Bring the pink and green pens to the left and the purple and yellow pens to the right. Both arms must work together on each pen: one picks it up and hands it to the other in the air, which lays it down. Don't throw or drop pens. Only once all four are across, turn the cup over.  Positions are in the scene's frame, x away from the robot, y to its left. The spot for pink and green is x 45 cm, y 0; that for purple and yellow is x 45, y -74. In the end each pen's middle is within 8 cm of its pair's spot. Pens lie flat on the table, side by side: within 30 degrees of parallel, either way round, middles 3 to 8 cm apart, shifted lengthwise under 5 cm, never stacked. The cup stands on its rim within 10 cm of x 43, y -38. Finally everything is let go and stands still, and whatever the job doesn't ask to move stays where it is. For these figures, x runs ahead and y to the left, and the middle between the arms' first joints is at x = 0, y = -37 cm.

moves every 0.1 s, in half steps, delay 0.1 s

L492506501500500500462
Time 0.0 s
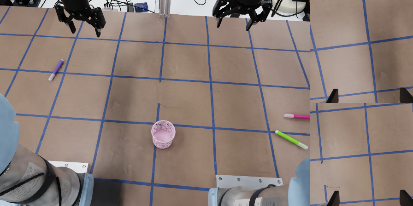C562 R563613378500600509599501483088 L442629387498600494598501480089

L484512504500500500462
L461530508500500500462
L441546514
L410570521502504500471
L384590526502506500485
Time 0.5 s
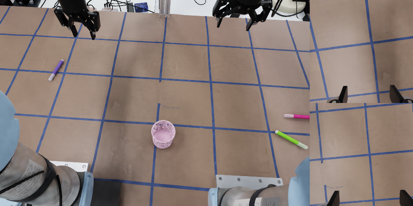C562 R563613378500600509599501483088 L438632388498600494598501480058

L362606530504508500500
L349616533504508498500
L341622534504508498500
L339626534506508497500
L337628534506508497500
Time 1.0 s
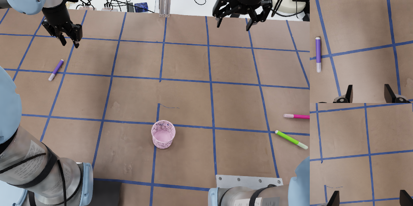C562 R563613378500600509599501483088 L421645392499600496597500476050

L337628534506508497500
L338626532504508498500
L340624532504508498500
L356612528504508500500
L370600525504506500500
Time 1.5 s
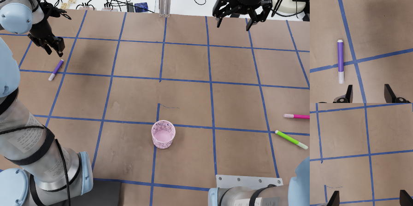C562 R563613378500600509599501483088 L394666398500600499596500472050

L400578520
L425560516
L453538509
L472524505
L484512504
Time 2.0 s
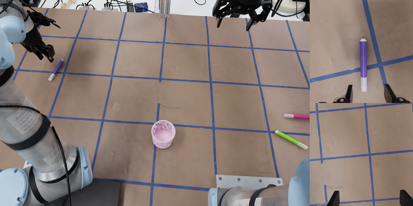C562 R563613378500600509599501483088 L380677401500600500595500470050

L492506501
L496504500
hold
hold
hold
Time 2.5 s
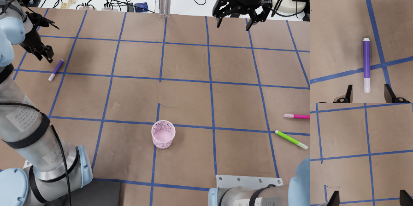C562 R563613378500600509599501483088 L378679401500600500595500470050

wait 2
L502508500
L502518502
L502548502
L504574504
L504594502500498500500
L506604501
L506594501
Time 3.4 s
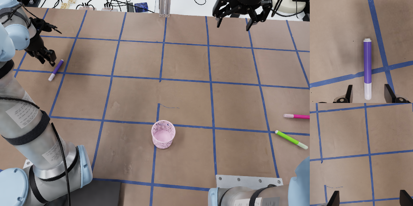C562 R563613378500600509599501483088 L378685401500600500595500470050

L504582502
L504564500
L502550500
L502536500
L502526500
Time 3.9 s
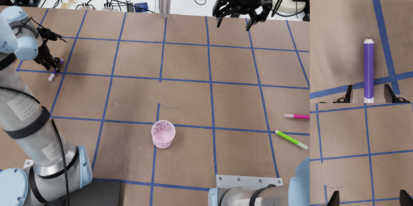C562 R563613378500600509599501483088 L378698401500600500596500471050

L502516500
L502510500
L502506502500500500460
L502504502500500500460
L502502502500500500460
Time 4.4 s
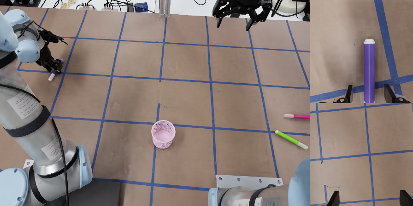C562 R563613378500600509599501483088 L379701401500600500596500471050

hold
L500500500500500500460
L500498500500500500474
L500498500500500500485
L500498500500500500485
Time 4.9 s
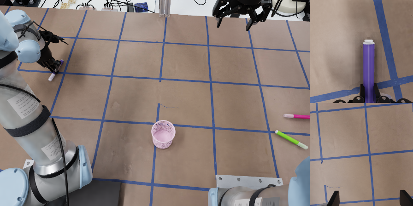C562 R563613378500600509599501483088 L379701401500600500596500471016

R496502500500500500461 L500486500500500500485
R492504499500500500461 L500474500
R480510498500500502461 L500438500
R468516497 L502404500500500498490
R449526497501498510477 L527366491497498490490
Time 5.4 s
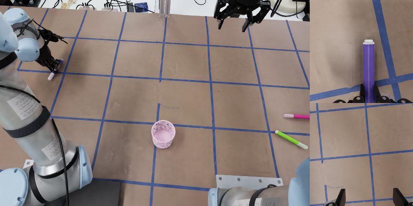C562 R563613378500600509599501483072 L379700401500600500596500471016

R433534497500498516492 L552338481496496482490
R413544495501496528500 L597338464495492470490
R399552494500494538500 L632348451494490462490
R385558491501494546500 L667374437491488455490
R376560490501492552500 L688398429491488453490
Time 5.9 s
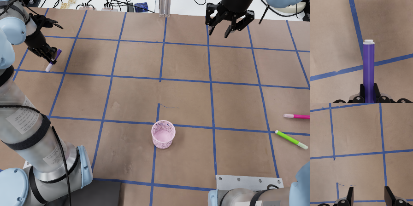C562 R552619377490599509598512485049 L389677398511599498596489473016

R370562491502492556500 L703422421491488451490
R368562489502492558500 L713440418491488449490
R366562491502492558500 L717450416489488449490
R366562491502492558500 L719456416489488447490
R366562491502492558500 L719460416489486447490
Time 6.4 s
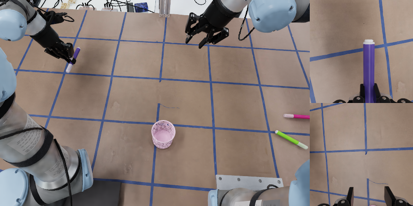C562 R532628376462592509591539489049 L419665387536593495591463480016

R366562489502490558500 L719460416489486449490
R368562489502490558500 L721462416491486449490
R372560489502490556500 L721462416491488449490
R382556488501492548500 L719462416491488449490
R392550489500494542500 L717462416491488451490
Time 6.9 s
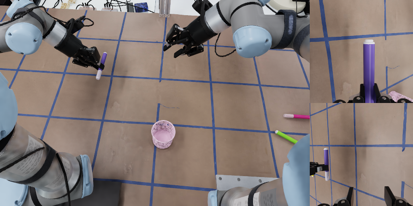C562 R513638375436576507576565493049 L452660374561579494579439489016

R409544491499496530500 L697464424492490461490
R423538492500496522500 L678468430493492469490
R443528494499498514500 L639474444496496480490
R457522494499498508500 L606482455497498488490
R474514497 L567488471499500494490
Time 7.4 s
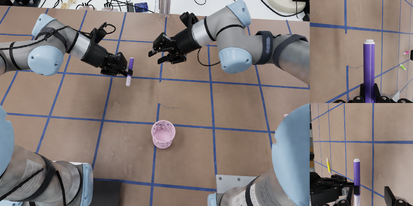C562 R499644374424565506565576495049 L481655364575566494566425495016

R484510498 L540492482
R490506499 L521496490
R494504499 L510498495
R496502498 L504498498
hold
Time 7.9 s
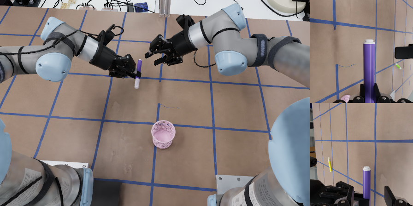C562 R497645373423564505564577495049 L487654361576565494564424495016

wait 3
R494506499
R486512499
R470526501
R454538501500502500500
R450542501
R452542501
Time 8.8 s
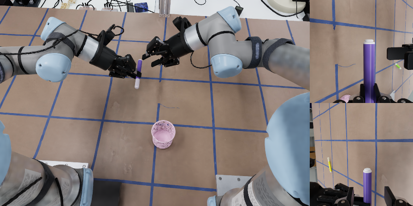C562 R493648373423564505564577495049 L488653361576564494564424495016

R458534502
R466530501
R476522502
R482516502
R488510501
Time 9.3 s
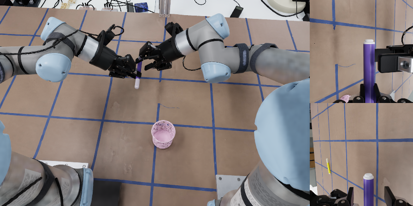C562 R487653373423564506564577494049 L488653361576564494564424495016

R492506503
R496504502502500500460
R498502502502500500460
R498500502502500500460
hold
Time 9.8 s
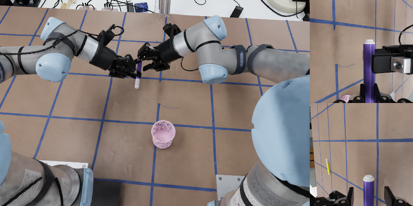C562 R486654373423564506564577495049 L488653361576564494564424495016

R500500500500500498466
R500500500500500498481
R500500500500500500484
R500500500500500500484
R500498500500500500484
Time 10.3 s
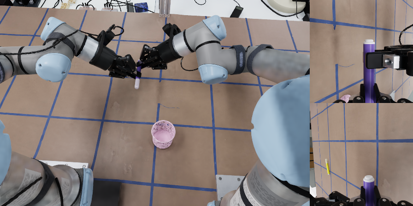C562 R486654373424564506564577495015 L487653361576565494564424495015

hold
L500500500500500500535
L500500500500500500535
L500500500500500500535
L498500500500500500535
R506498501 L488494501500500500530
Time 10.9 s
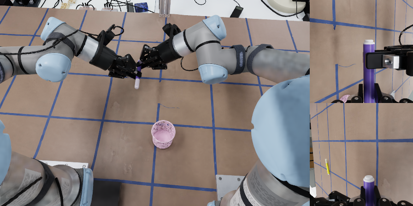C562 R486654373424564506564577495015 L487653361576565494564424495027

R514500501 L476490500500500500515
R532500499 L444482502
R550502497 L414476503
R578504494500500498490 L370480503499498506500
R598506492500500496490 L335486502499496510500
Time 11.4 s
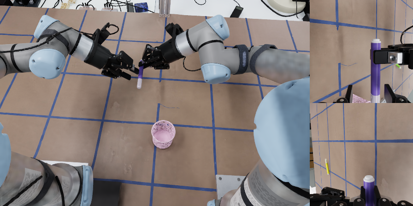C562 R489654373424564506564577495015 L482652361576564494564424495050

R624512492499500488490 L307498499498492518500
R642518492498500480490 L288510495496490524500
R656524490497500472490 L280522492497488530500
R664528490497500466490 L276530490495488535500
R668532489496500462490 L274536488496486539500
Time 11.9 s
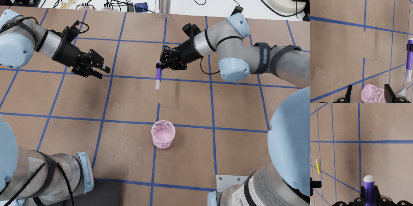C562 R507656373429570506570572495015 L453652362570572497572430498050

R670536489496500458490 L274540488496486539500
R670538491496500458490 L274542488496486541500
R670540491496500456490 L274544488496486541500
R670538493496500456490 L272544489496486541500
R670540495496498456490 L272546489494486541500
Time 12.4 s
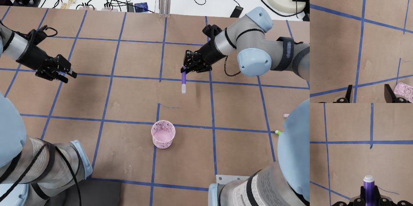C562 R530660371443582505582557493015 L423657361556583499583444505050

R670540495498498456490 L272546489494484541500
R670540495498498458490 L272546489494484541500
R670540495498500458490 L272546489496484541500
R670540493496500458490 L272544489496486541500
R670540493496500456490 L272544487496486541500
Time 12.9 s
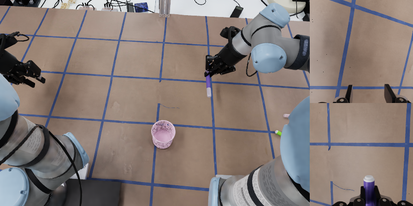C562 R558667371465594503593535493015 L385665360535594501593465513050

R670540493496500456490 L272544487496486539500
R670542493496500456490 L272544487496486539500
R670544493496500456490 L272546489496484539500
R660542494496500462490 L274546488496486537500
R652540493497500468490 L274544488495486535500
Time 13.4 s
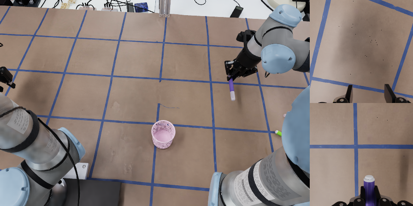C562 R583673370487599501599513492015 L351671359515599502597485521050

R630534493498500478490 L296540488497490526500
R612530495498500484490 L314536490496492520500
R586524495499500490490 L357530492497496512500
R564518496 L391524493499498508500
R540514498 L429516495
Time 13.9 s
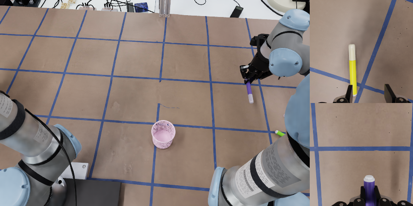C562 R602677369499600500600501492015 L322677357502600500597498526050

R524510498 L457510496
R514508499 L478506496
R506506499 L490502497
R504504500 L496502498
R502504498
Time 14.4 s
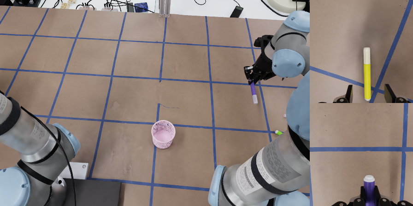C562 R606678369500600500600500492015 L315679357500600500597500526050

hold
hold
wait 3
R500504502 L502510500
R500510502 L504520498
R500526502 L506548497
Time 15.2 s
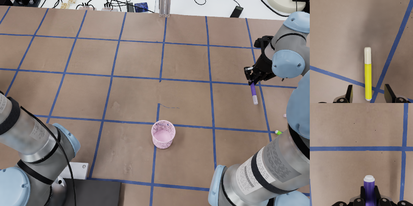C562 R606679369500600500600500492015 L315679357500600500597500526050

R498542500 L508574497500498500500
R498564500 L508594497
R498582500 L508604497
R498586500 L508596497
R498586500 L506582497
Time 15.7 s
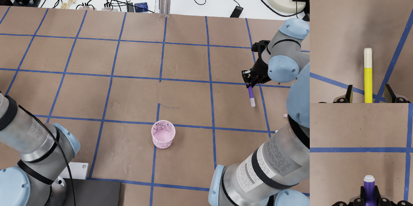C562 R606686369500600500600500492015 L316689357500600500596500527050

R498574500 L504564500
R498564500 L504550500
R500552500 L502536500
R500542500 L502528500
R500534500 L502518500
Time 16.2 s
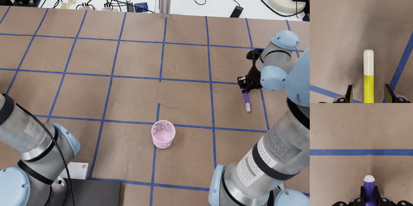C562 R606697369500600500600500492015 L316699356500600500596500527050

R500526500 L502514500
R500520500 L502508500500498500460
R500514500 L502506500500498500460
R500508500 L502504500500500500460
R500504500
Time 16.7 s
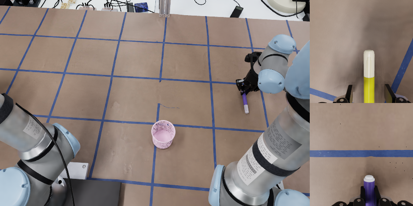C562 R606701369500600500600500492015 L316701356500600500596500528046

L500502500500500498460
L500502500500500498474
L500500500500500498485
L500500500500500500485
L500500500500500500485
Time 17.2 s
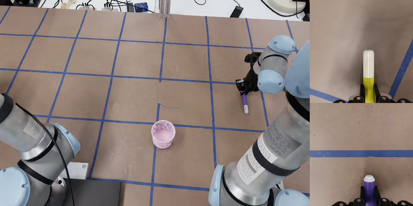C562 R606701369500600500600500492015 L316701356500600500596500528015

R500500500500500500534 L500488500
R500500500500500500534 L500476500
R500492500500500500534 L502440500
R500484500500500500534 L502404502
R500462500500500500523 L528366503500502496490
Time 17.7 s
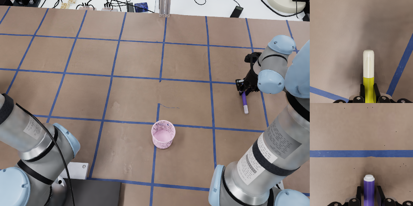C562 R606701369500600500600500492026 L317700356500600500596500528015

R500440502500500500509 L555338507501504492490
R492408503500500504500 L604340512502506484490
R486382501501500506500 L642350516504508478490
R460364500501500514500 L679380518503510472490
R437354496502500522500 L703406520503512468490
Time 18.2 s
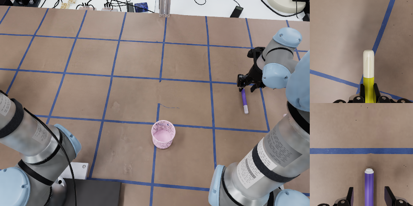C562 R605691369499600500600501492050 L327678357506600500597494525015

R405362493503500530500 L719432522505514465490
R381370492504500536500 L729450521505514465490
R358388490504500538500 L733462521504514463490
R344404487504500540500 L733468521504514463490
R332420487504500542500 L735470521504514463490
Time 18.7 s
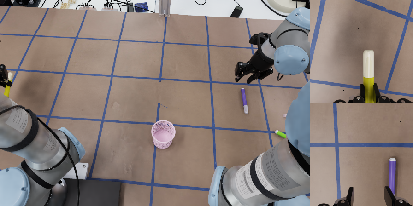C562 R591672368484599501598516492050 L359667361524597501595476518015

R326432487504500542500 L735472521502514464490
R322440486504500542500 L735472521502514464490
R320446486504500542500 L735472521502514464490
R318452484502500542500 L735472521504514463490
R318454484502500542500 L735472521504514463490
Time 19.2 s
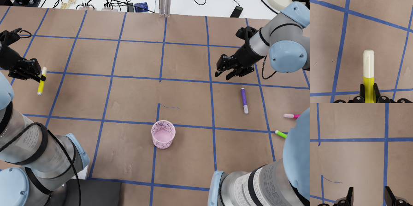C562 R565662366463593503592537493050 L395664365542591500590458511015

R318454484502500542500 L735472521504514463490
R317454482502498542500 L735472521504514463490
R318454484504498542500 L735472521504514463490
R318454484504498544500 L735474521502514464490
R318452484504500544500 L735474521502514464490
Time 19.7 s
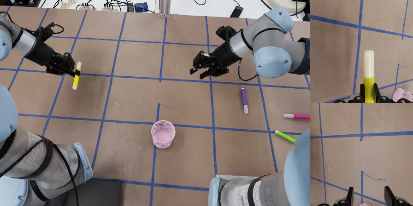C562 R541656364445584504583555493050 L426660368557582499582443504015

R317454482502500544500 L735474521502514464490
R323456483502500538500 L733474521503512466490
R331458483501500532500 L731472521503510470490
R352464485500500524500 L711474519504508476490
R372468487502500518500 L693476517502506482490
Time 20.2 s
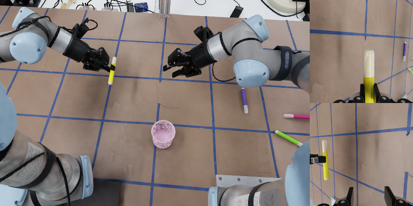C562 R511649362428569506569573495050 L465656372572569496569428498015

R402476490501500510500 L652480513501504488490
R427482491501500506500 L615484509501504492490
R453488495 L575490507
R472492497 L545492504
R484494500 L524496502
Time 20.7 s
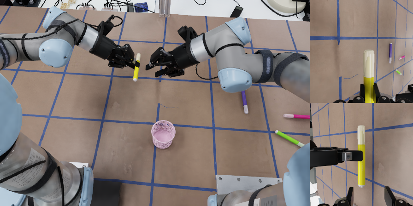C562 R497646361424565506564576495050 L486654373576564494564423496015

R492496499 L512496503
R496496500 L506496501
L502496502
hold
hold
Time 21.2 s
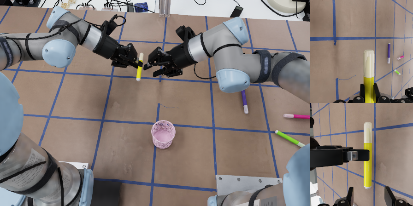C562 R496645360424564506564576495050 L489654374577564494564423495015

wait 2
R492508501
R486514501
R470530503
R456544504
R452548503
R454546503498502500500
R460540502
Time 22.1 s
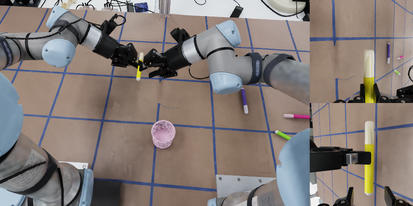C562 R492648361424564506564577495050 L489653374577564494564423495015

R468534501
R476526500
R482520500
R488514499
R492510499
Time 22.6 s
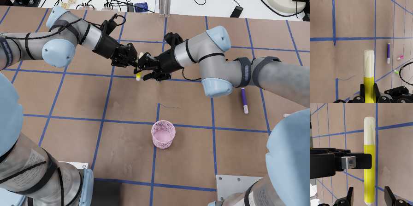C562 R486653362424564506564577494050 L488653374577564494564423495015

R496508498500500500460
R498506498500500500460
R500506500500500500460
R500504498
R500504498498500500466
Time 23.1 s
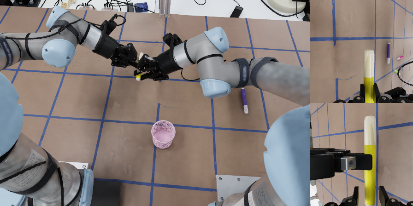C562 R485654362423564506564577494034 L488653374577564494564423495015

R500504498498500500480
R500502498500500500484
R500502498500500500484
R500502500500500500484
hold
L502500502500500500535
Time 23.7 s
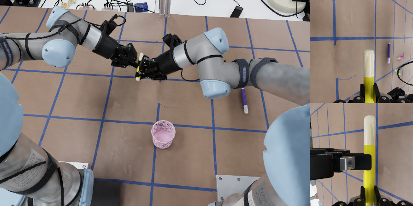C562 R485654361423564506564577494015 L488654374577564494564423495015

L500498502500500500535
L500498502500500500535
L500496502500500500535
R512498499 L498496500500500500531
R524498498 L494496499500500500515
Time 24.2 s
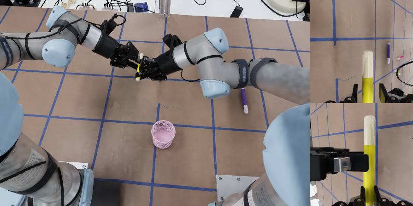C562 R485655361423564506564577494015 L488653374577564494564423495042

R560498496500500498490 L488490499
R592498495 L482484500
R638506490501500486490 L472476501
R671512485500500476490 L464470502
R699522480498500462490 L458466502
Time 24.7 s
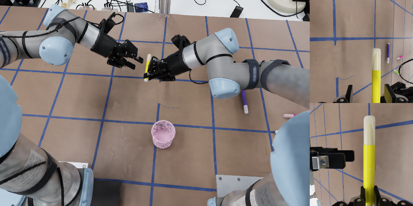C562 R493655361424565506564576494015 L487652374577564494564423495050

R715528477497498450490 L454464503
R722536472496498444490 L456466502
R728540471496498440490 L460468502
R730542469496498438490 L468474501
R730544469496498436490 L476480500
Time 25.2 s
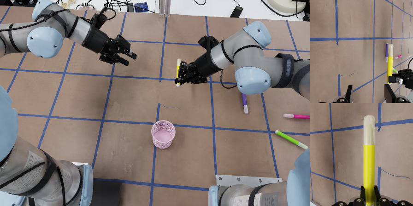C562 R527660358443582505582557493015 L481647374577564494564423495050

R730548469496498436490 L484488500
R730550469496498436490 L490494499
R728562471496498436490 L494496499
R724572472496500436490 L496498498
R707596475496500442490
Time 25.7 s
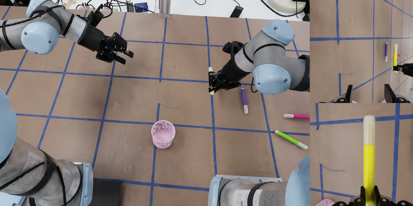C562 R561669353473596502596527493015 L478645375577564494564423495050

R691620477497500446490
R647636481496500462490
R607644485497500474490
R567626491498500484490
R538608494499500492490
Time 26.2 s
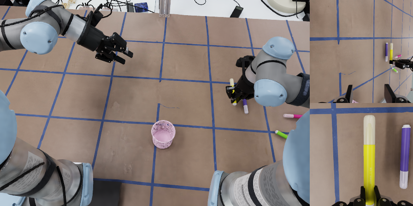C562 R587687350497600500600503492015 L478645374577564494564423495050

R520582498
R510562499
R506544499
R504530502
R504518502
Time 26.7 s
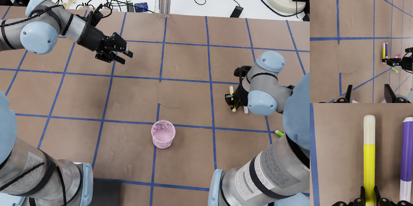C562 R590699349500600500600500492015 L478645374577564494564423495050

R502510502
R502504502
hold
hold
hold
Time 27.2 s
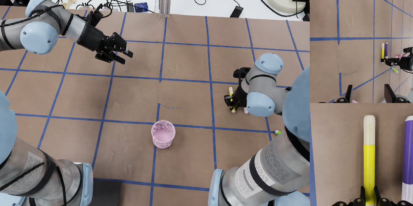C562 R590701349500600500600500492015 L478645374577564494564423495050

hold
R500500500500500500534
R500498500500500500534
R500488500500500500534
R500476500500500500534
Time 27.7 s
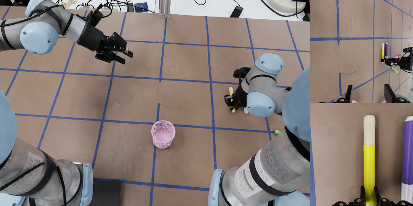C562 R591701349500600500600500492021 L478645374577564494564423495050

R500444500500498500523
R502414502500496500509
R523380486500478500500
R541356472500460500500
R581364444500440500500
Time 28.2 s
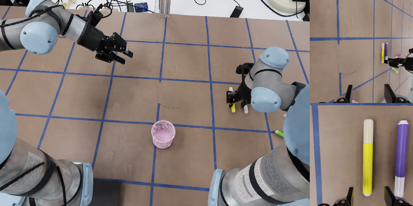C562 R591692349500600499600500496049 L478645374577564494564423495050

R613378420502426500500
R639414402502416500500
R658446388500410500500
R665478379500406500500
R670498374500406500500
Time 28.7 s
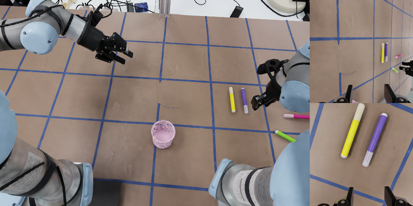C562 R609676338500600500594500533050 L478645374577564494564423495050

R672512374500406500500
R672518374500408500500
R655518384500422500500
R640518398500436500500
R608514419500458500500
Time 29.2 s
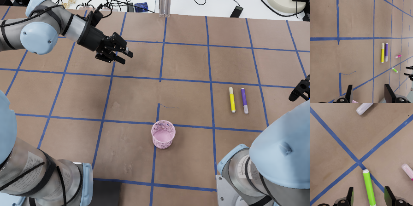C562 R635677319500600500569500572050 L478645374577564494564423495050

R580510440500474500500
R550508461500486500500
R530506477500492500500
R515504486
R507502493
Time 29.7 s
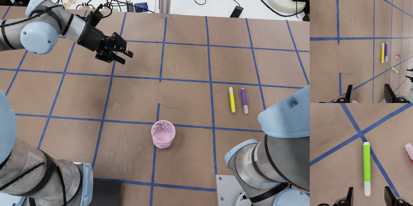C562 R646678311500600500558500582050 L478645374577564494564423495050

R504502498
R500500498
R500500500
hold
hold
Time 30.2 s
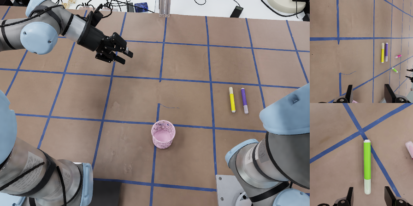C562 R647679310500600500557500582050 L478645374577564494564423495050

R498510502
R498520502
R496548504
R497574506
R497592508500498500500
R497604506
R496594504
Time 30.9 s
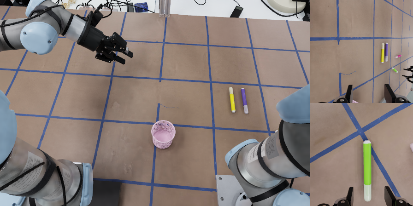C562 R647686311500600500557500582050 L478645374577564494564423495050

R496582502
R498564502
R498550502
R498536502
R500526500
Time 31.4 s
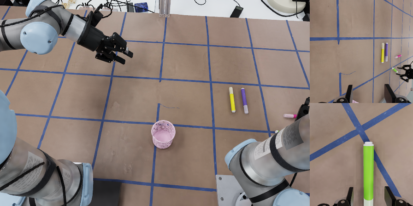C562 R647697311500600500556500583050 L478645374577564494564423495050

R500516500
R500510500
R500506500500500500460
R500504500500500500460
R500504500500500500460
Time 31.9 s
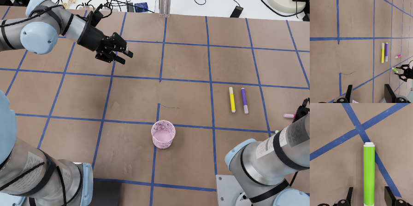C562 R646701311500600500556500583049 L478645374577564494564423495050

hold
R500502500500500500465
R500500500500500500480
R500500500500500500484
R498500500500500500484
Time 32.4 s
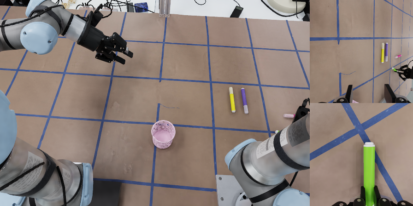C562 R647701311500600500556500583015 L478645374577564494564423495050

R498490500500500500484 L504500502
R498478500 L508500501
R498446500 L520500500
R500416502 L530500499
R483378510496506504490 L546502497
R463350516495512511490 L558502496
R423346530490524519490 L576502494
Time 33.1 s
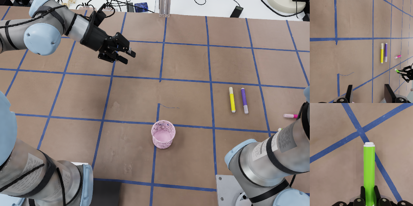C562 R646694311500600500556500583015 L481644374576564494564423495050

R390348541487532527490 L590502493
R355370553485540534490 L606502491
R329392561481544536490 L616502490
R314416567480548538490 L620502490
R304434572480548540490 L620502490
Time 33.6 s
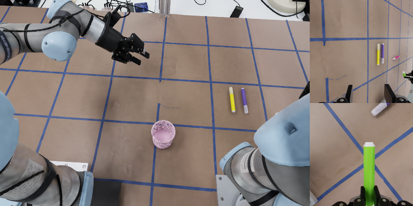C562 R632674317486599495567513573015 L493645374576564494564423495050

R298448574480550540490 L610502491
R296458575480550540490 L600502492
R295462577478550540490 L584502494
R293466577478550542490 L570500495
R293466577478550542490 L552500497
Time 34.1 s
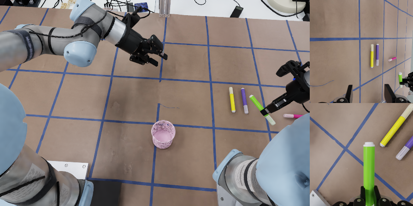C562 R599665329462592492579537550015 L511645372577564494564423495050

R293466577478550542490 L538500496
R295466577478550542490 L524500498
R295466577478550542490 L516502498
R295466579478548542490 L508502499
R295466579480548542490 L504502502
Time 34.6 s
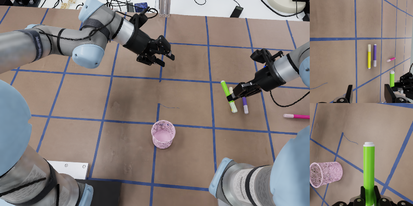C562 R568660341441581495578558524015 L516645372577564494564423495050

R297466579482546538490
R298468574481542536490
R318470566485534528490
R335474559488524521490
R372478545493516515490
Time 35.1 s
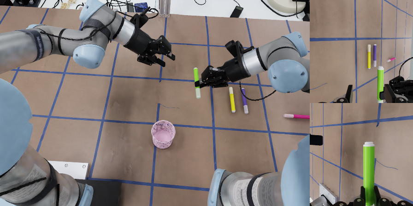C562 R538656353427568503568573501015 L516645372577564494564423495050

R403484534495508509490
R438488522499504506490
R463490514
R481494508
R490496505
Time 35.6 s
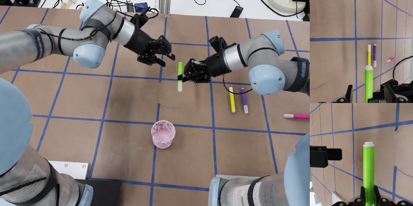C562 R525654358424564505564576495015 L517645372577564494564423495050

R494496503
R496496502
R498496502
hold
hold
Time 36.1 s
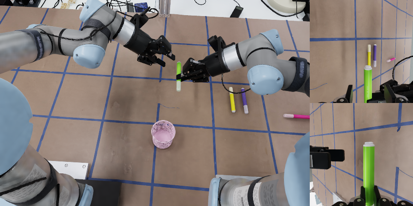C562 R524654358423564506564577495015 L517645372577564494564423495050

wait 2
L508504497
L516510496
L533524493
L549536491
L554540493
L552540493
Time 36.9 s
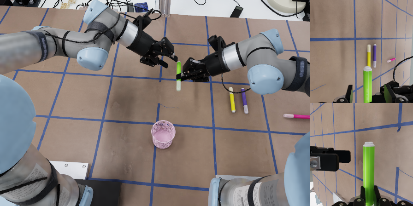C562 R524653358423564506564577495015 L520647371577564494564423495050

L544536494
L536530496
L526522497
L520516498
L514512499
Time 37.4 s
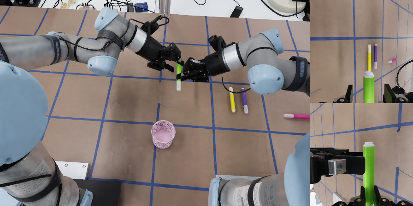C562 R524653358423564506564577495015 L526652370577564494564423495050

L510508499
L506506501500500500460
L504504502500500500460
L502502502500500500460
hold
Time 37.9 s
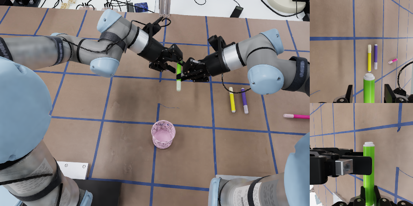C562 R524653358423564506564577495015 L527653370577564494564423495050

L502500500500500500460
L500500500500500500474
L500500500500500500485
L500500500500500500485
R500500500500500500535 L500500500500500500485
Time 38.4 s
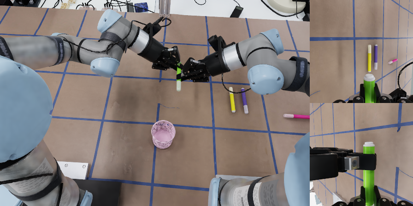C562 R524653358423564506564577495015 L527654370577564494564423495016

R500500500500500500535
R502500500500500500535
R502500500500500500535
R512496499500500500523 L492500501
R522490498500500500509 L482500502
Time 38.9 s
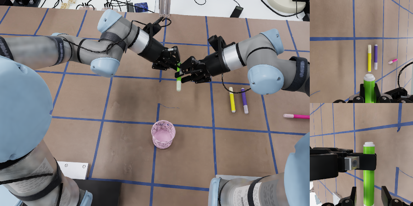C562 R524653358423564506564577495045 L527654370577564494564423495016

R552484495 L456500502
R580476494500498498500 L432500505
R621480488505488493500 L398504508501500506490
R655488482509478487500 L370508511501500510490
R682502476518460478500 L343516514502500522490
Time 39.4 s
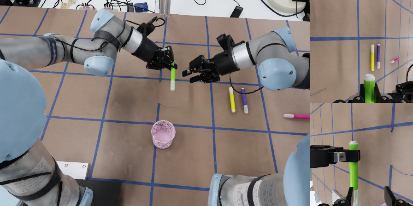C562 R531652358424564505564577496049 L522654371576564494564423495016

R700514472523446472500 L325524516503500532490
R710526467529434467500 L313530517504500540490
R714536465530428463500 L309536515502500544490
R716542464530424461500 L305538516503500546490
R716548464530422461500 L305542518503500548490
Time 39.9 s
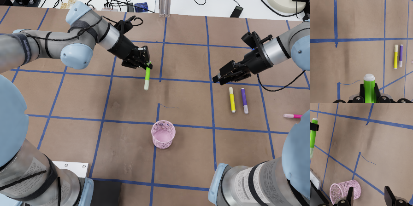C562 R559653354433574496572566521049 L498657374566575495574433494016

R718550464532422461500 L305544518503500550490
R718552466532420461500 L303544520503500550490
R718554468532420459500 L303544520503500550490
R718554468532420459500 L303544522503500550490
R718554468532422459500 L303544522503500550490
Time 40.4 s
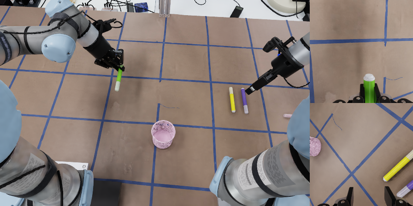C562 R591661349454588487567544559049 L469664377545589497589455493016

R718554466532422459500 L305544520503500550490
R718554466532422459500 L305544520503500550490
R718554468532422459500 L305546520503498550490
R714554469530426461500 L309546519503498546490
R712552469528430461500 L313546519502498544490
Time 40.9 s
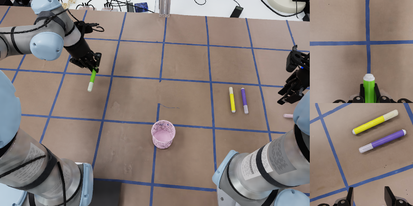C562 R624669345480597490543518588049 L439671380521598498598479492016

R690548471521444470500 L335540517501500534490
R672544473516458476500 L355534515503500526490
R632534477509474485500 L388526509502500516490
R601526482505484491500 L416520506501500508490
R565518487504492496500 L446514503
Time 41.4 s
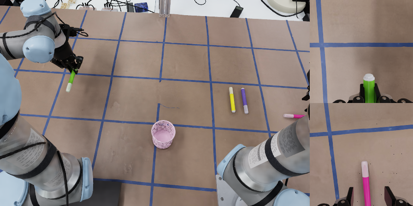C562 R653676341498600499516501599049 L415677383502600500600498493016

R539510492 L468508501
R522504498 L482506500
R512502499 L490504499
R506500501 L494502499
L496502498
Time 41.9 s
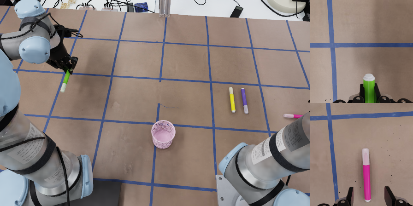C562 R660678339500600500513500599049 L408678384501600500600499493016

hold
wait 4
R498510500 L502506500
R498520498 L502510500
R496550498500496500500 L502528500
R494576497498494500500 L502542500
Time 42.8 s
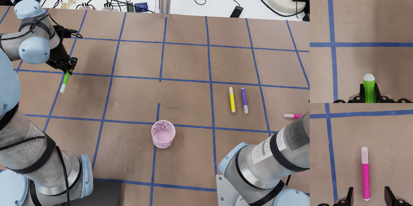C562 R661679339500600501512499599049 L408679383501600500600499493016

R494596499498492500500 L502564500
R494606499498492500500 L502580500
R494596499500494500500 L502586500
R496582498 L502586500
R496564496 L502574500
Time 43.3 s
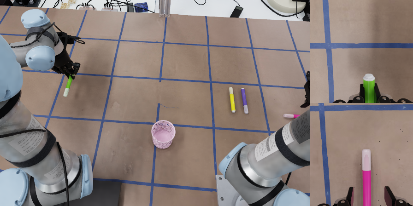C562 R661692339500600500509500600049 L408689383501600500600499493016

R496552498 L502562500
R496538498 L502550500
R498528498 L502542500
R498518498 L502534500
R498512498 L502526502
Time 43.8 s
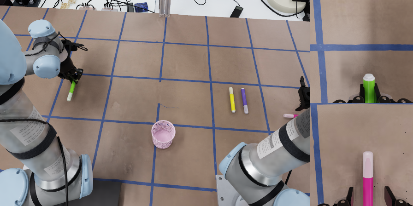C562 R661699339500600500509500600049 L408698383501600500600499493016

R498508498498500500460 L502520502
R498506498498500500460 L502514502
R498504498498500500460 L502508500
R498504498 L502504500
R498502498500500500466
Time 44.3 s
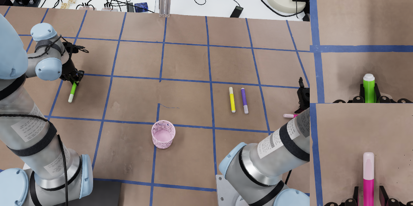C562 R661701339500600500508500600026 L408701383501600500600499493016

R498500500500500500481
R500500500500500500485
R498500500500500500485
R500488498500500500485 L500500500500500500535
R500478498 L500500500500500500535
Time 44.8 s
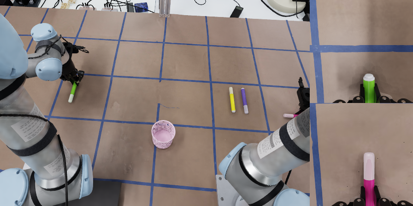C562 R660701339500600500508500600015 L408701383501600500600499493016

R498442498 L500490500500500500535
R498410500 L500480500500500500535
R477372506496510504490 L500450500500500500530
R453344513493520511490 L500420502500500500515
R410342521486536518490 L516382498499500494500
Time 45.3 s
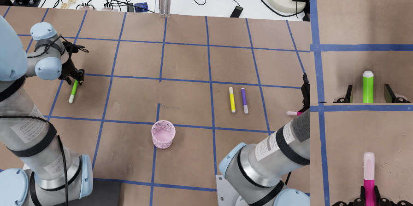C562 R659692339499600499510501600015 L408699383501600500600499493050

R372348529480548524490 L534354495499500488500
R335374537475560529490 L569344485500500478500
R311396541471566533490 L600342478499500468500
R293422545469570535490 L636358468498500460500
R286440548469572535490 L659374464498500456500
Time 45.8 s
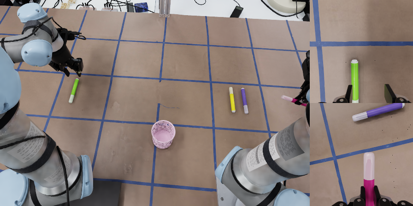C562 R643673343487599492530512595015 L413681382507600499600493493051

R282452550467572535490 L679396458497500454500
R278458550467572535490 L691414457497500452500
R278464550467572535490 L696428454497500452500
R278466550468572537490 L700436454497500450500
R276466553468572537490 L702442452495500450500
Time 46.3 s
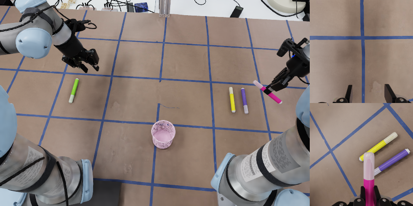C562 R607665351462591485560536571015 L441664376532595498594468493051

R276466553468572537490 L704444451495500450500
R276466553468572537490 L704446451495500450500
R276468553468572537490 L704446451495500450500
R276468553468572537490 L704446451497500452500
R278468552468572537490 L704446451497500452500
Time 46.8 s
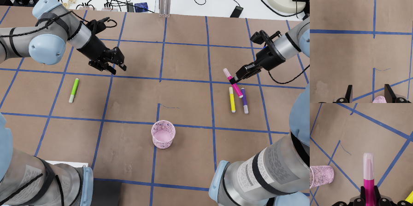C562 R577660358443581489571556542015 L469657370553585496584447494051

R280468552469568535490 L702448452497500454500
R282468552471564533490 L698450452496500456500
R302470546479550526490 L679454456496500464500
R319472540484538520490 L659458460497500474500
R358478530489524513490 L621468468498500482500
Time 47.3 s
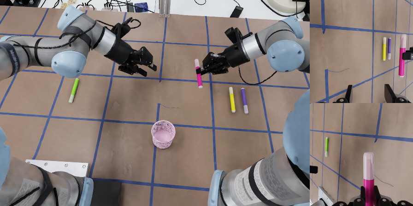C562 R541656368426568502568573503015 L502649363573569495568427495051

R392482523493514509490 L592476475499500490500
R431488515496508504490 L559484484
R459492508 L535488492
R478496504 L518494496
R490498503 L508496499
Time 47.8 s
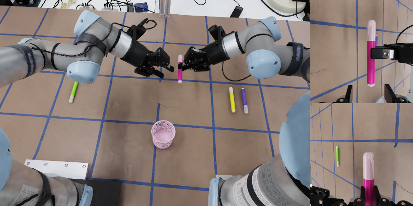C562 R526654371424565506564576495015 L515646359576564494564424496051

R496498502 L504496500
hold
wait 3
L508506501
L514512501
L532526499
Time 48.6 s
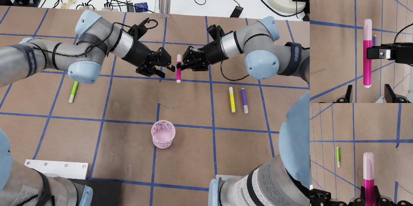C562 R525653371424565506564576495015 L516645359576564495564423496051

L546538497
L550542497
L550542497
L542536496
L534530497
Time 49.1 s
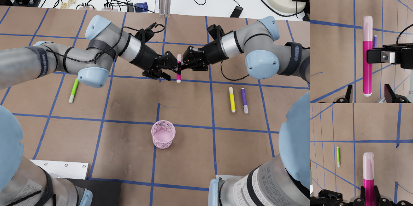C562 R525653371424565506564576495015 L522650359577564495564423495051

L524524498
L518518498
L512514499
L508510499
L504508500498500500460
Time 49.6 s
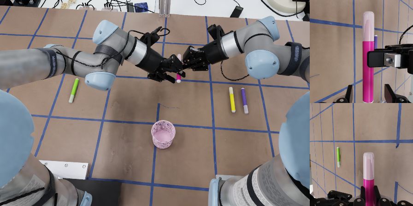C562 R525653371424565506564576495015 L526653358577564495564423495051

L502506500498500500460
L502504500498500500460
hold
L500502500500500500460
L500502500500500500474
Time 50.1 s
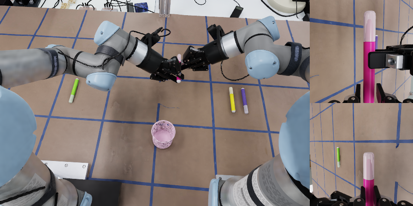C562 R525653371424565506564576495015 L527654358577564494564423496021

L500500500500500500485
L500500500500500500485
R500500500500500502535 L500500500500500500485
R500500500500500502535
R500498500500500502535
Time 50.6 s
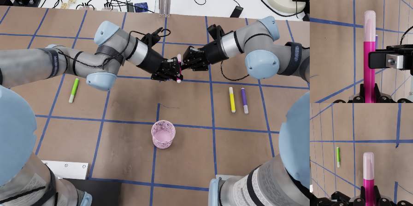C562 R525653371424565506564576495015 L527654358577564494564423496016

R500498500500500500535
R510494497500498500524 L488500501
R518486496500498500509 L478500502
R533472491 L446500503
R547456487 L420500506500500502490
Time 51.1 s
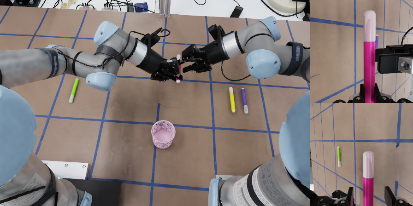C562 R525653371423564506564577495050 L526654358576564494564423496016

R539458466499500494500 L378506508501500510490
R527462447499500490500 L346512507502500518490
R505478431500500480500 L318520508503500532490
R488492421499500474500 L302526508504500542490
R476504416499500466500 L291532505505500550490
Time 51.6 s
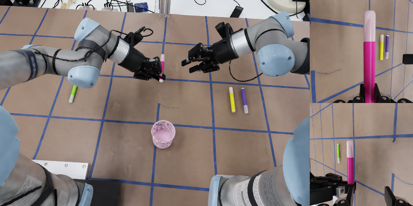C562 R530648365426567505566575495050 L507656360572569494569428496016

R466510417498500462500 L287538503503502554490
R460516418498500460500 L283542504504502558490
R456520420498502460500 L283544504504502558490
R454522422498502458500 L281544504504500560490
R452524424498502458500 L281544502504500560490
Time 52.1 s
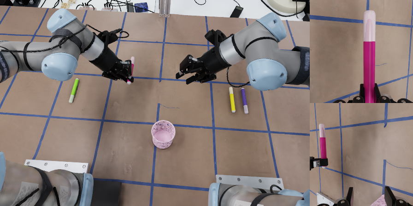C562 R526649354438578504578562494050 L479661361552585496585447494016

R452524424498500458500 L283550502504500560490
R450524427498500458500 L285556503504500558490
R450524427498500458500 L291572503504500558490
R450524427498500458500 L297584504506500558490
R448524427498500458500 L321608504505500550490
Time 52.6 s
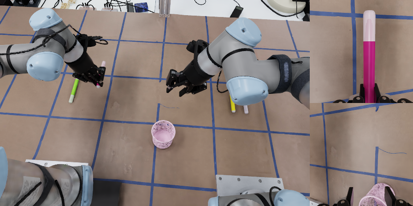C562 R518653342456590502590544493050 L447669361524597498597476493016

R449524429500500458500 L344630504504500542490
R449524429500500458500 L386636501503500528490
R449524429500500458500 L422634500502500518490
R449524429500500460500 L454614499501500510490
R449524429498500460500 L474594499
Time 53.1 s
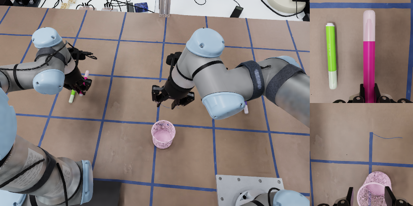C562 R510658330479598501598521493050 L423689362502600500600498492016

R449524429498500464500 L488572497
R447524429499500468500 L494554499
R453520436500500476500 L496538498
R458518446500500484500 L498528498
R472512463501500490500 L498518500
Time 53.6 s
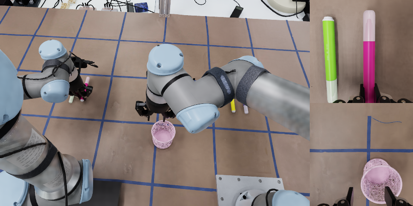C562 R502661319497600499600503493050 L420699362500600500600500492016

R482506478 L498510500
R491502489 L498506500
R495500494
hold
hold
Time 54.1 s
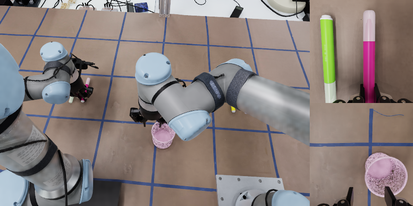C562 R500663315500600500600500493050 L420701362500600500600500492016

hold
hold
hold
hold
R498510502500500500485 L500498500500500500535
R498520502500500500485 L500498500500500500535
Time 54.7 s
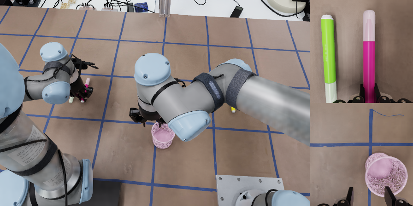C562 R499663315500600500600500493050 L420701362500600500600500493016

R498546502500500500485 L500492500500500500535
R498572500 L500486500500500500535
R498590498 L500470500500500500530
R500600498 L500454502500500500515
R500590498 L500430502
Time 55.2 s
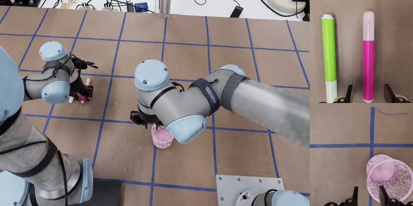C562 R499670316500600500600500493035 L420700362500600500600500493050

R500578498 L500412502
R502562498 L500388502
R502550498 L500372500
R502536498 L500366500
R502526498 L500368500
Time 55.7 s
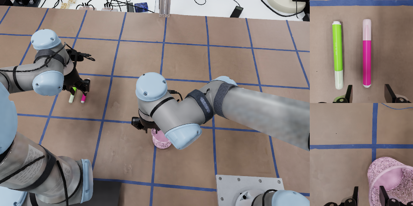C562 R499680316500600500600500493035 L420688362500600500600500493051

R502518498 L500384500
R502512500 L500398500
R502508500500500500465 L500422500
R502506500500500500465 L500442500
R502504500500500500465 L500462500
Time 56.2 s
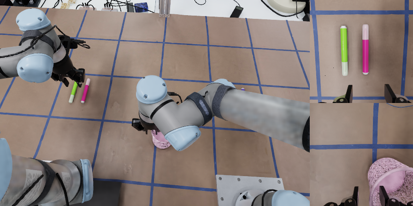C562 R499683316500600500600500493034 L420670362500600500600500493051

R502504498 L500476500
R502504498500500500480 L500486500
R502502498500500500493 L500492500
R502502498500500500493 L500496502
R502502498498500500493
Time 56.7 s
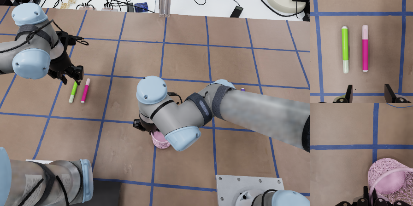C562 R499684316500600500600500493007 L420666362500600500600500493051

hold
hold
hold
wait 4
R502492498 L512498499500502498538
R502484498 L524498500502502498538
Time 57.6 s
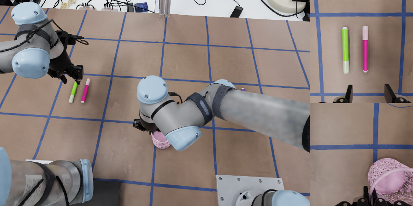C562 R499684316499600500600501493007 L420666362500600500600500493051

R502458498 L546494499509514487538
R500432502500500502493 L564492502518524478538
R498408516502500520493 L579490502529542465529
R497394530504500538493 L589490503538554456514
R497396547506500556493 L595488505545564449500
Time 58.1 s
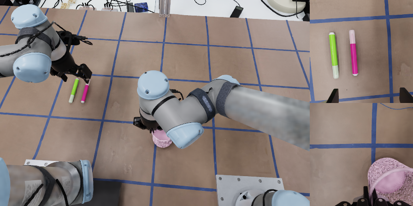C562 R499677316498600500600502493007 L427665362508599506598493483088

R498402559507500570493 L599486504551568443500
R499412572508500578493 L601484504554572440500
R500420580508500582493 L601482504554574438500
R501428590508500584493 L601482504556574438500
R501432594508500584493 L601480504556574438500
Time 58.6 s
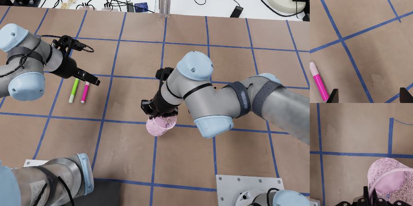C562 R499664325463593502593537493007 L442664363542589520580474446089

R502438598508500584493 L601480504556574438500
R504442602508502584493 L599480502556574438500
R504448604509502586493 L599480502556572436500
R507452606509502586493 L599480500556572436500
R507456606508502584493 L597480502554572436500
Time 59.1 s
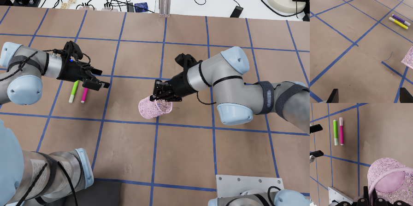C562 R498655339427569504568573494007 L458661363575563518542474413089

R508458604508502582493 L595480503554570438500
R508462600507502572493 L595482503549564443500
R510464598506502562493 L593484503543556449500
R508472584504502544493 L581486502532540463500
R507478570503500528493 L570490501521528474500
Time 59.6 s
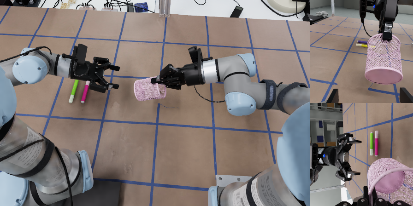C562 R499650354407535507535594497007 L472658363594534500502492400089

R505484548502500516493 L548492501513516485500
R503490530501500508493 L530496501507508491500
R502492516 L516498500504504496500
R501496508 L508498501
R501496506 L504500500
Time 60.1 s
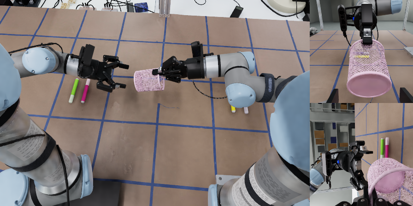C562 R500648361404526507526596498007 L479657363596526493493500400089

R500498504
hold
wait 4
L510496499
L520494498
L536492496
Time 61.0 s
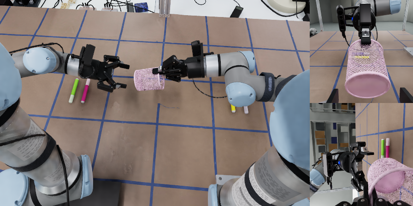C562 R500647362404526507526597498007 L480657363596526493493500400089

L550490495
L558500494
L562508494
L554522495
L544534496
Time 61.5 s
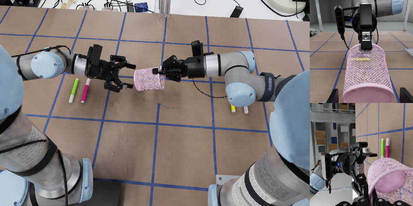C562 R500647362404526507526597498007 L487657362596526493493500400089

L532538497
L522540498
L514532499
L508526499
L504518500
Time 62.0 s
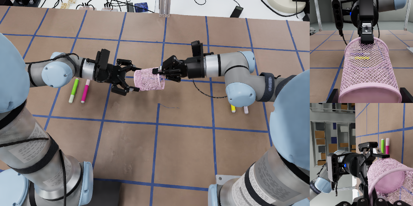C562 R500648361404526507526597498007 L491662362596526493493500400089

L502512500
L502508500500500500460
L502504500500500500460
L502502500500500500460
hold
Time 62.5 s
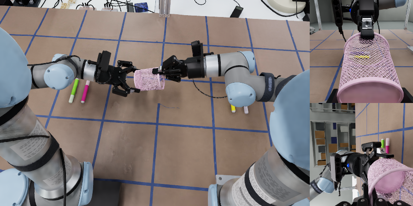C562 R500648361404526507526597498007 L492664362596526493493500400087

L500500500500500500460
L500500500500500500460
R500498500500500500540 L500500500500500500460
R502498500500500500540
R506496499500500500540
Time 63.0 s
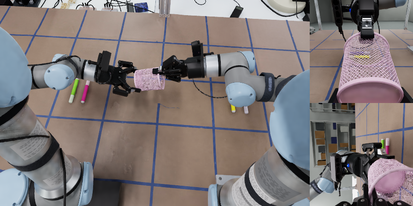C562 R500648362404526507526597498007 L492664362596526493493500400084

R510496499500500500540
R522492500500500500529
R532490499500500500514
R550486497 L504500500500500504490
R564482496 L510502499501500510490
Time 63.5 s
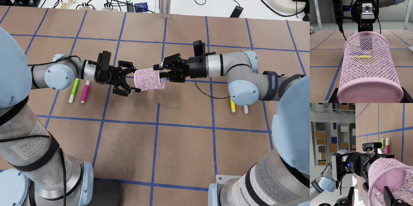C562 R502647361404526507526597498048 L492664362596526493493500400084

R584478494 L514504499503500526490
R600474492502500498500 L516504498504500540490
R614472491501500490500 L518504498504500562490
R626472489500500482500 L518506500506498578490
R632474489499500472500 L518506502507498592490
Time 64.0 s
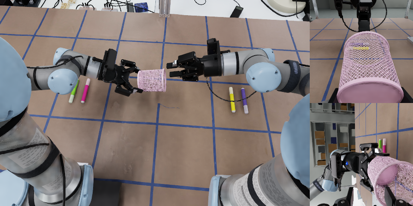C562 R515644361404527507527596498050 L494665361591541492492499400084

R636478488496500464500 L519504506510496600490
R640480488496500460500 L517504506511496605490
R640484488496500456500 L517504508513496607490
R641486488498500456500 L515504509513498607490
R641488488497500454500 L515504507513498607490
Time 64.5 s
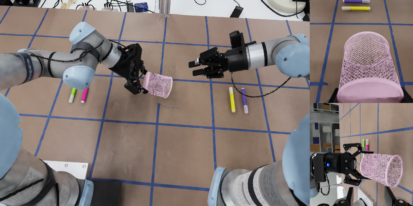C562 R535640359411544507544590497050 L497668361558581494492498400084

R643488488497500454500 L515504505511500607490
R644490490495500454500 L512508503511500607490
R644490490495500454500 L512508503511500609490
R646490489495500454500 L510510503511500609490
R646490489495500454500 L510512503511500607490
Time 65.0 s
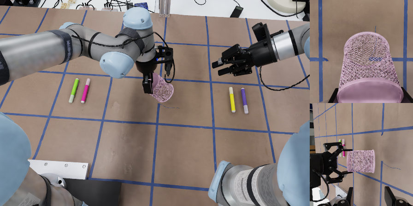C562 R556639357423564506564577495050 L499670361506600498493498400084

R646490489495500454500 L508512503511502605490
R641492488498500456500 L510524503509502592490
R638492488498500458500 L512534503508502576490
R626492491498500464500 L510544503505502552490
R616492492499500470500 L508550501503502532490
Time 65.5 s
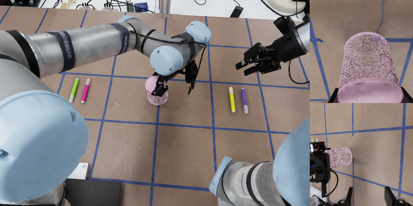C562 R577638355440580504580560494050 L500673361456590502494499400084

R598492494498500478500 L506548501502502518490
R584494496498500484500 L502544502501502508490
R562496496499500490500 L502534500
R546498497 L502526502
R530500497 L500518500
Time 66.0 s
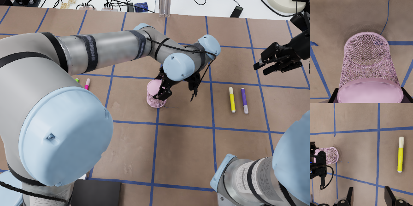C562 R591637355449586504586551494050 L501680361447585503493499400084

R518500498 L500510500
R510500499 L500506500
R506500499
R504502502
hold
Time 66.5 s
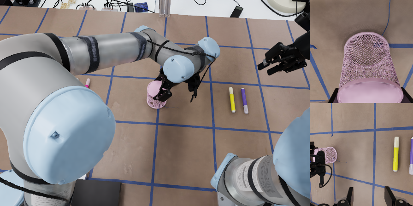C562 R594636354450587504586550494050 L501681361447585503493499400084

hold
L500500500500500500514
L500498500
L502490500
L506482499
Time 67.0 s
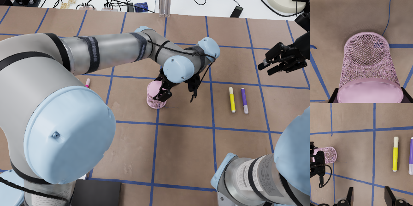C562 R594637354450587503586550494050 L501682361447585503493500400084

L512458499
L520436500
L528404499
L534380499
L532374499
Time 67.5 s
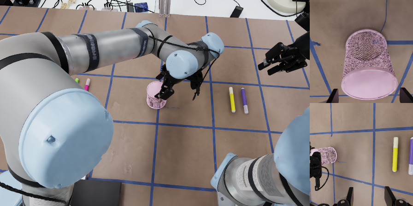C562 R594637354450587503586550494050 L502677361447585503493499400089

L530376497
L522398498
L516418498
L510446499
L506466499
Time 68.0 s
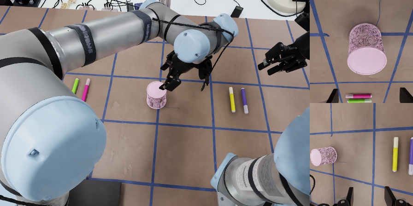C562 R594637355450587503586550494050 L507659361447585503493499400089

L504480500
L502488500
L502490498
L502494498
L502496500
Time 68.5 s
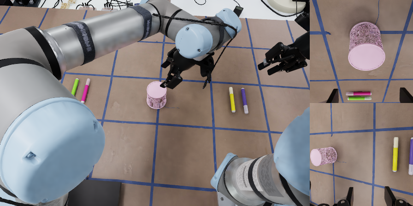C562 R594637355450587504586550494050 L507656361447585503493499400089

hold
hold
hold
hold
hold
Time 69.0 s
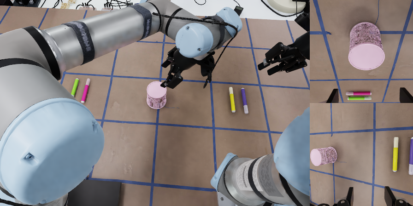C562 R594637354450587503586550494050 L508656361447585503493500400089

hold
hold
hold
hold
hold
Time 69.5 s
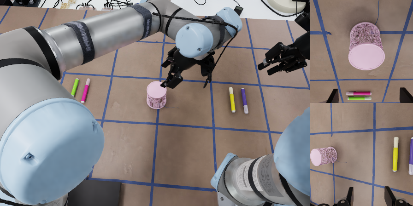C562 R594637354450587503586550494050 L508656361447585503493500400089

hold
hold
hold
hold
hold
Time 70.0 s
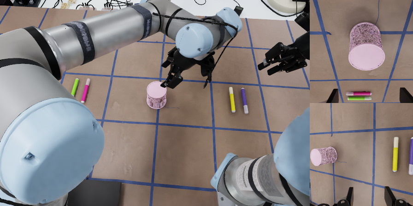C562 R594637354450587503586550494050 L508656361447585503493500400089

done
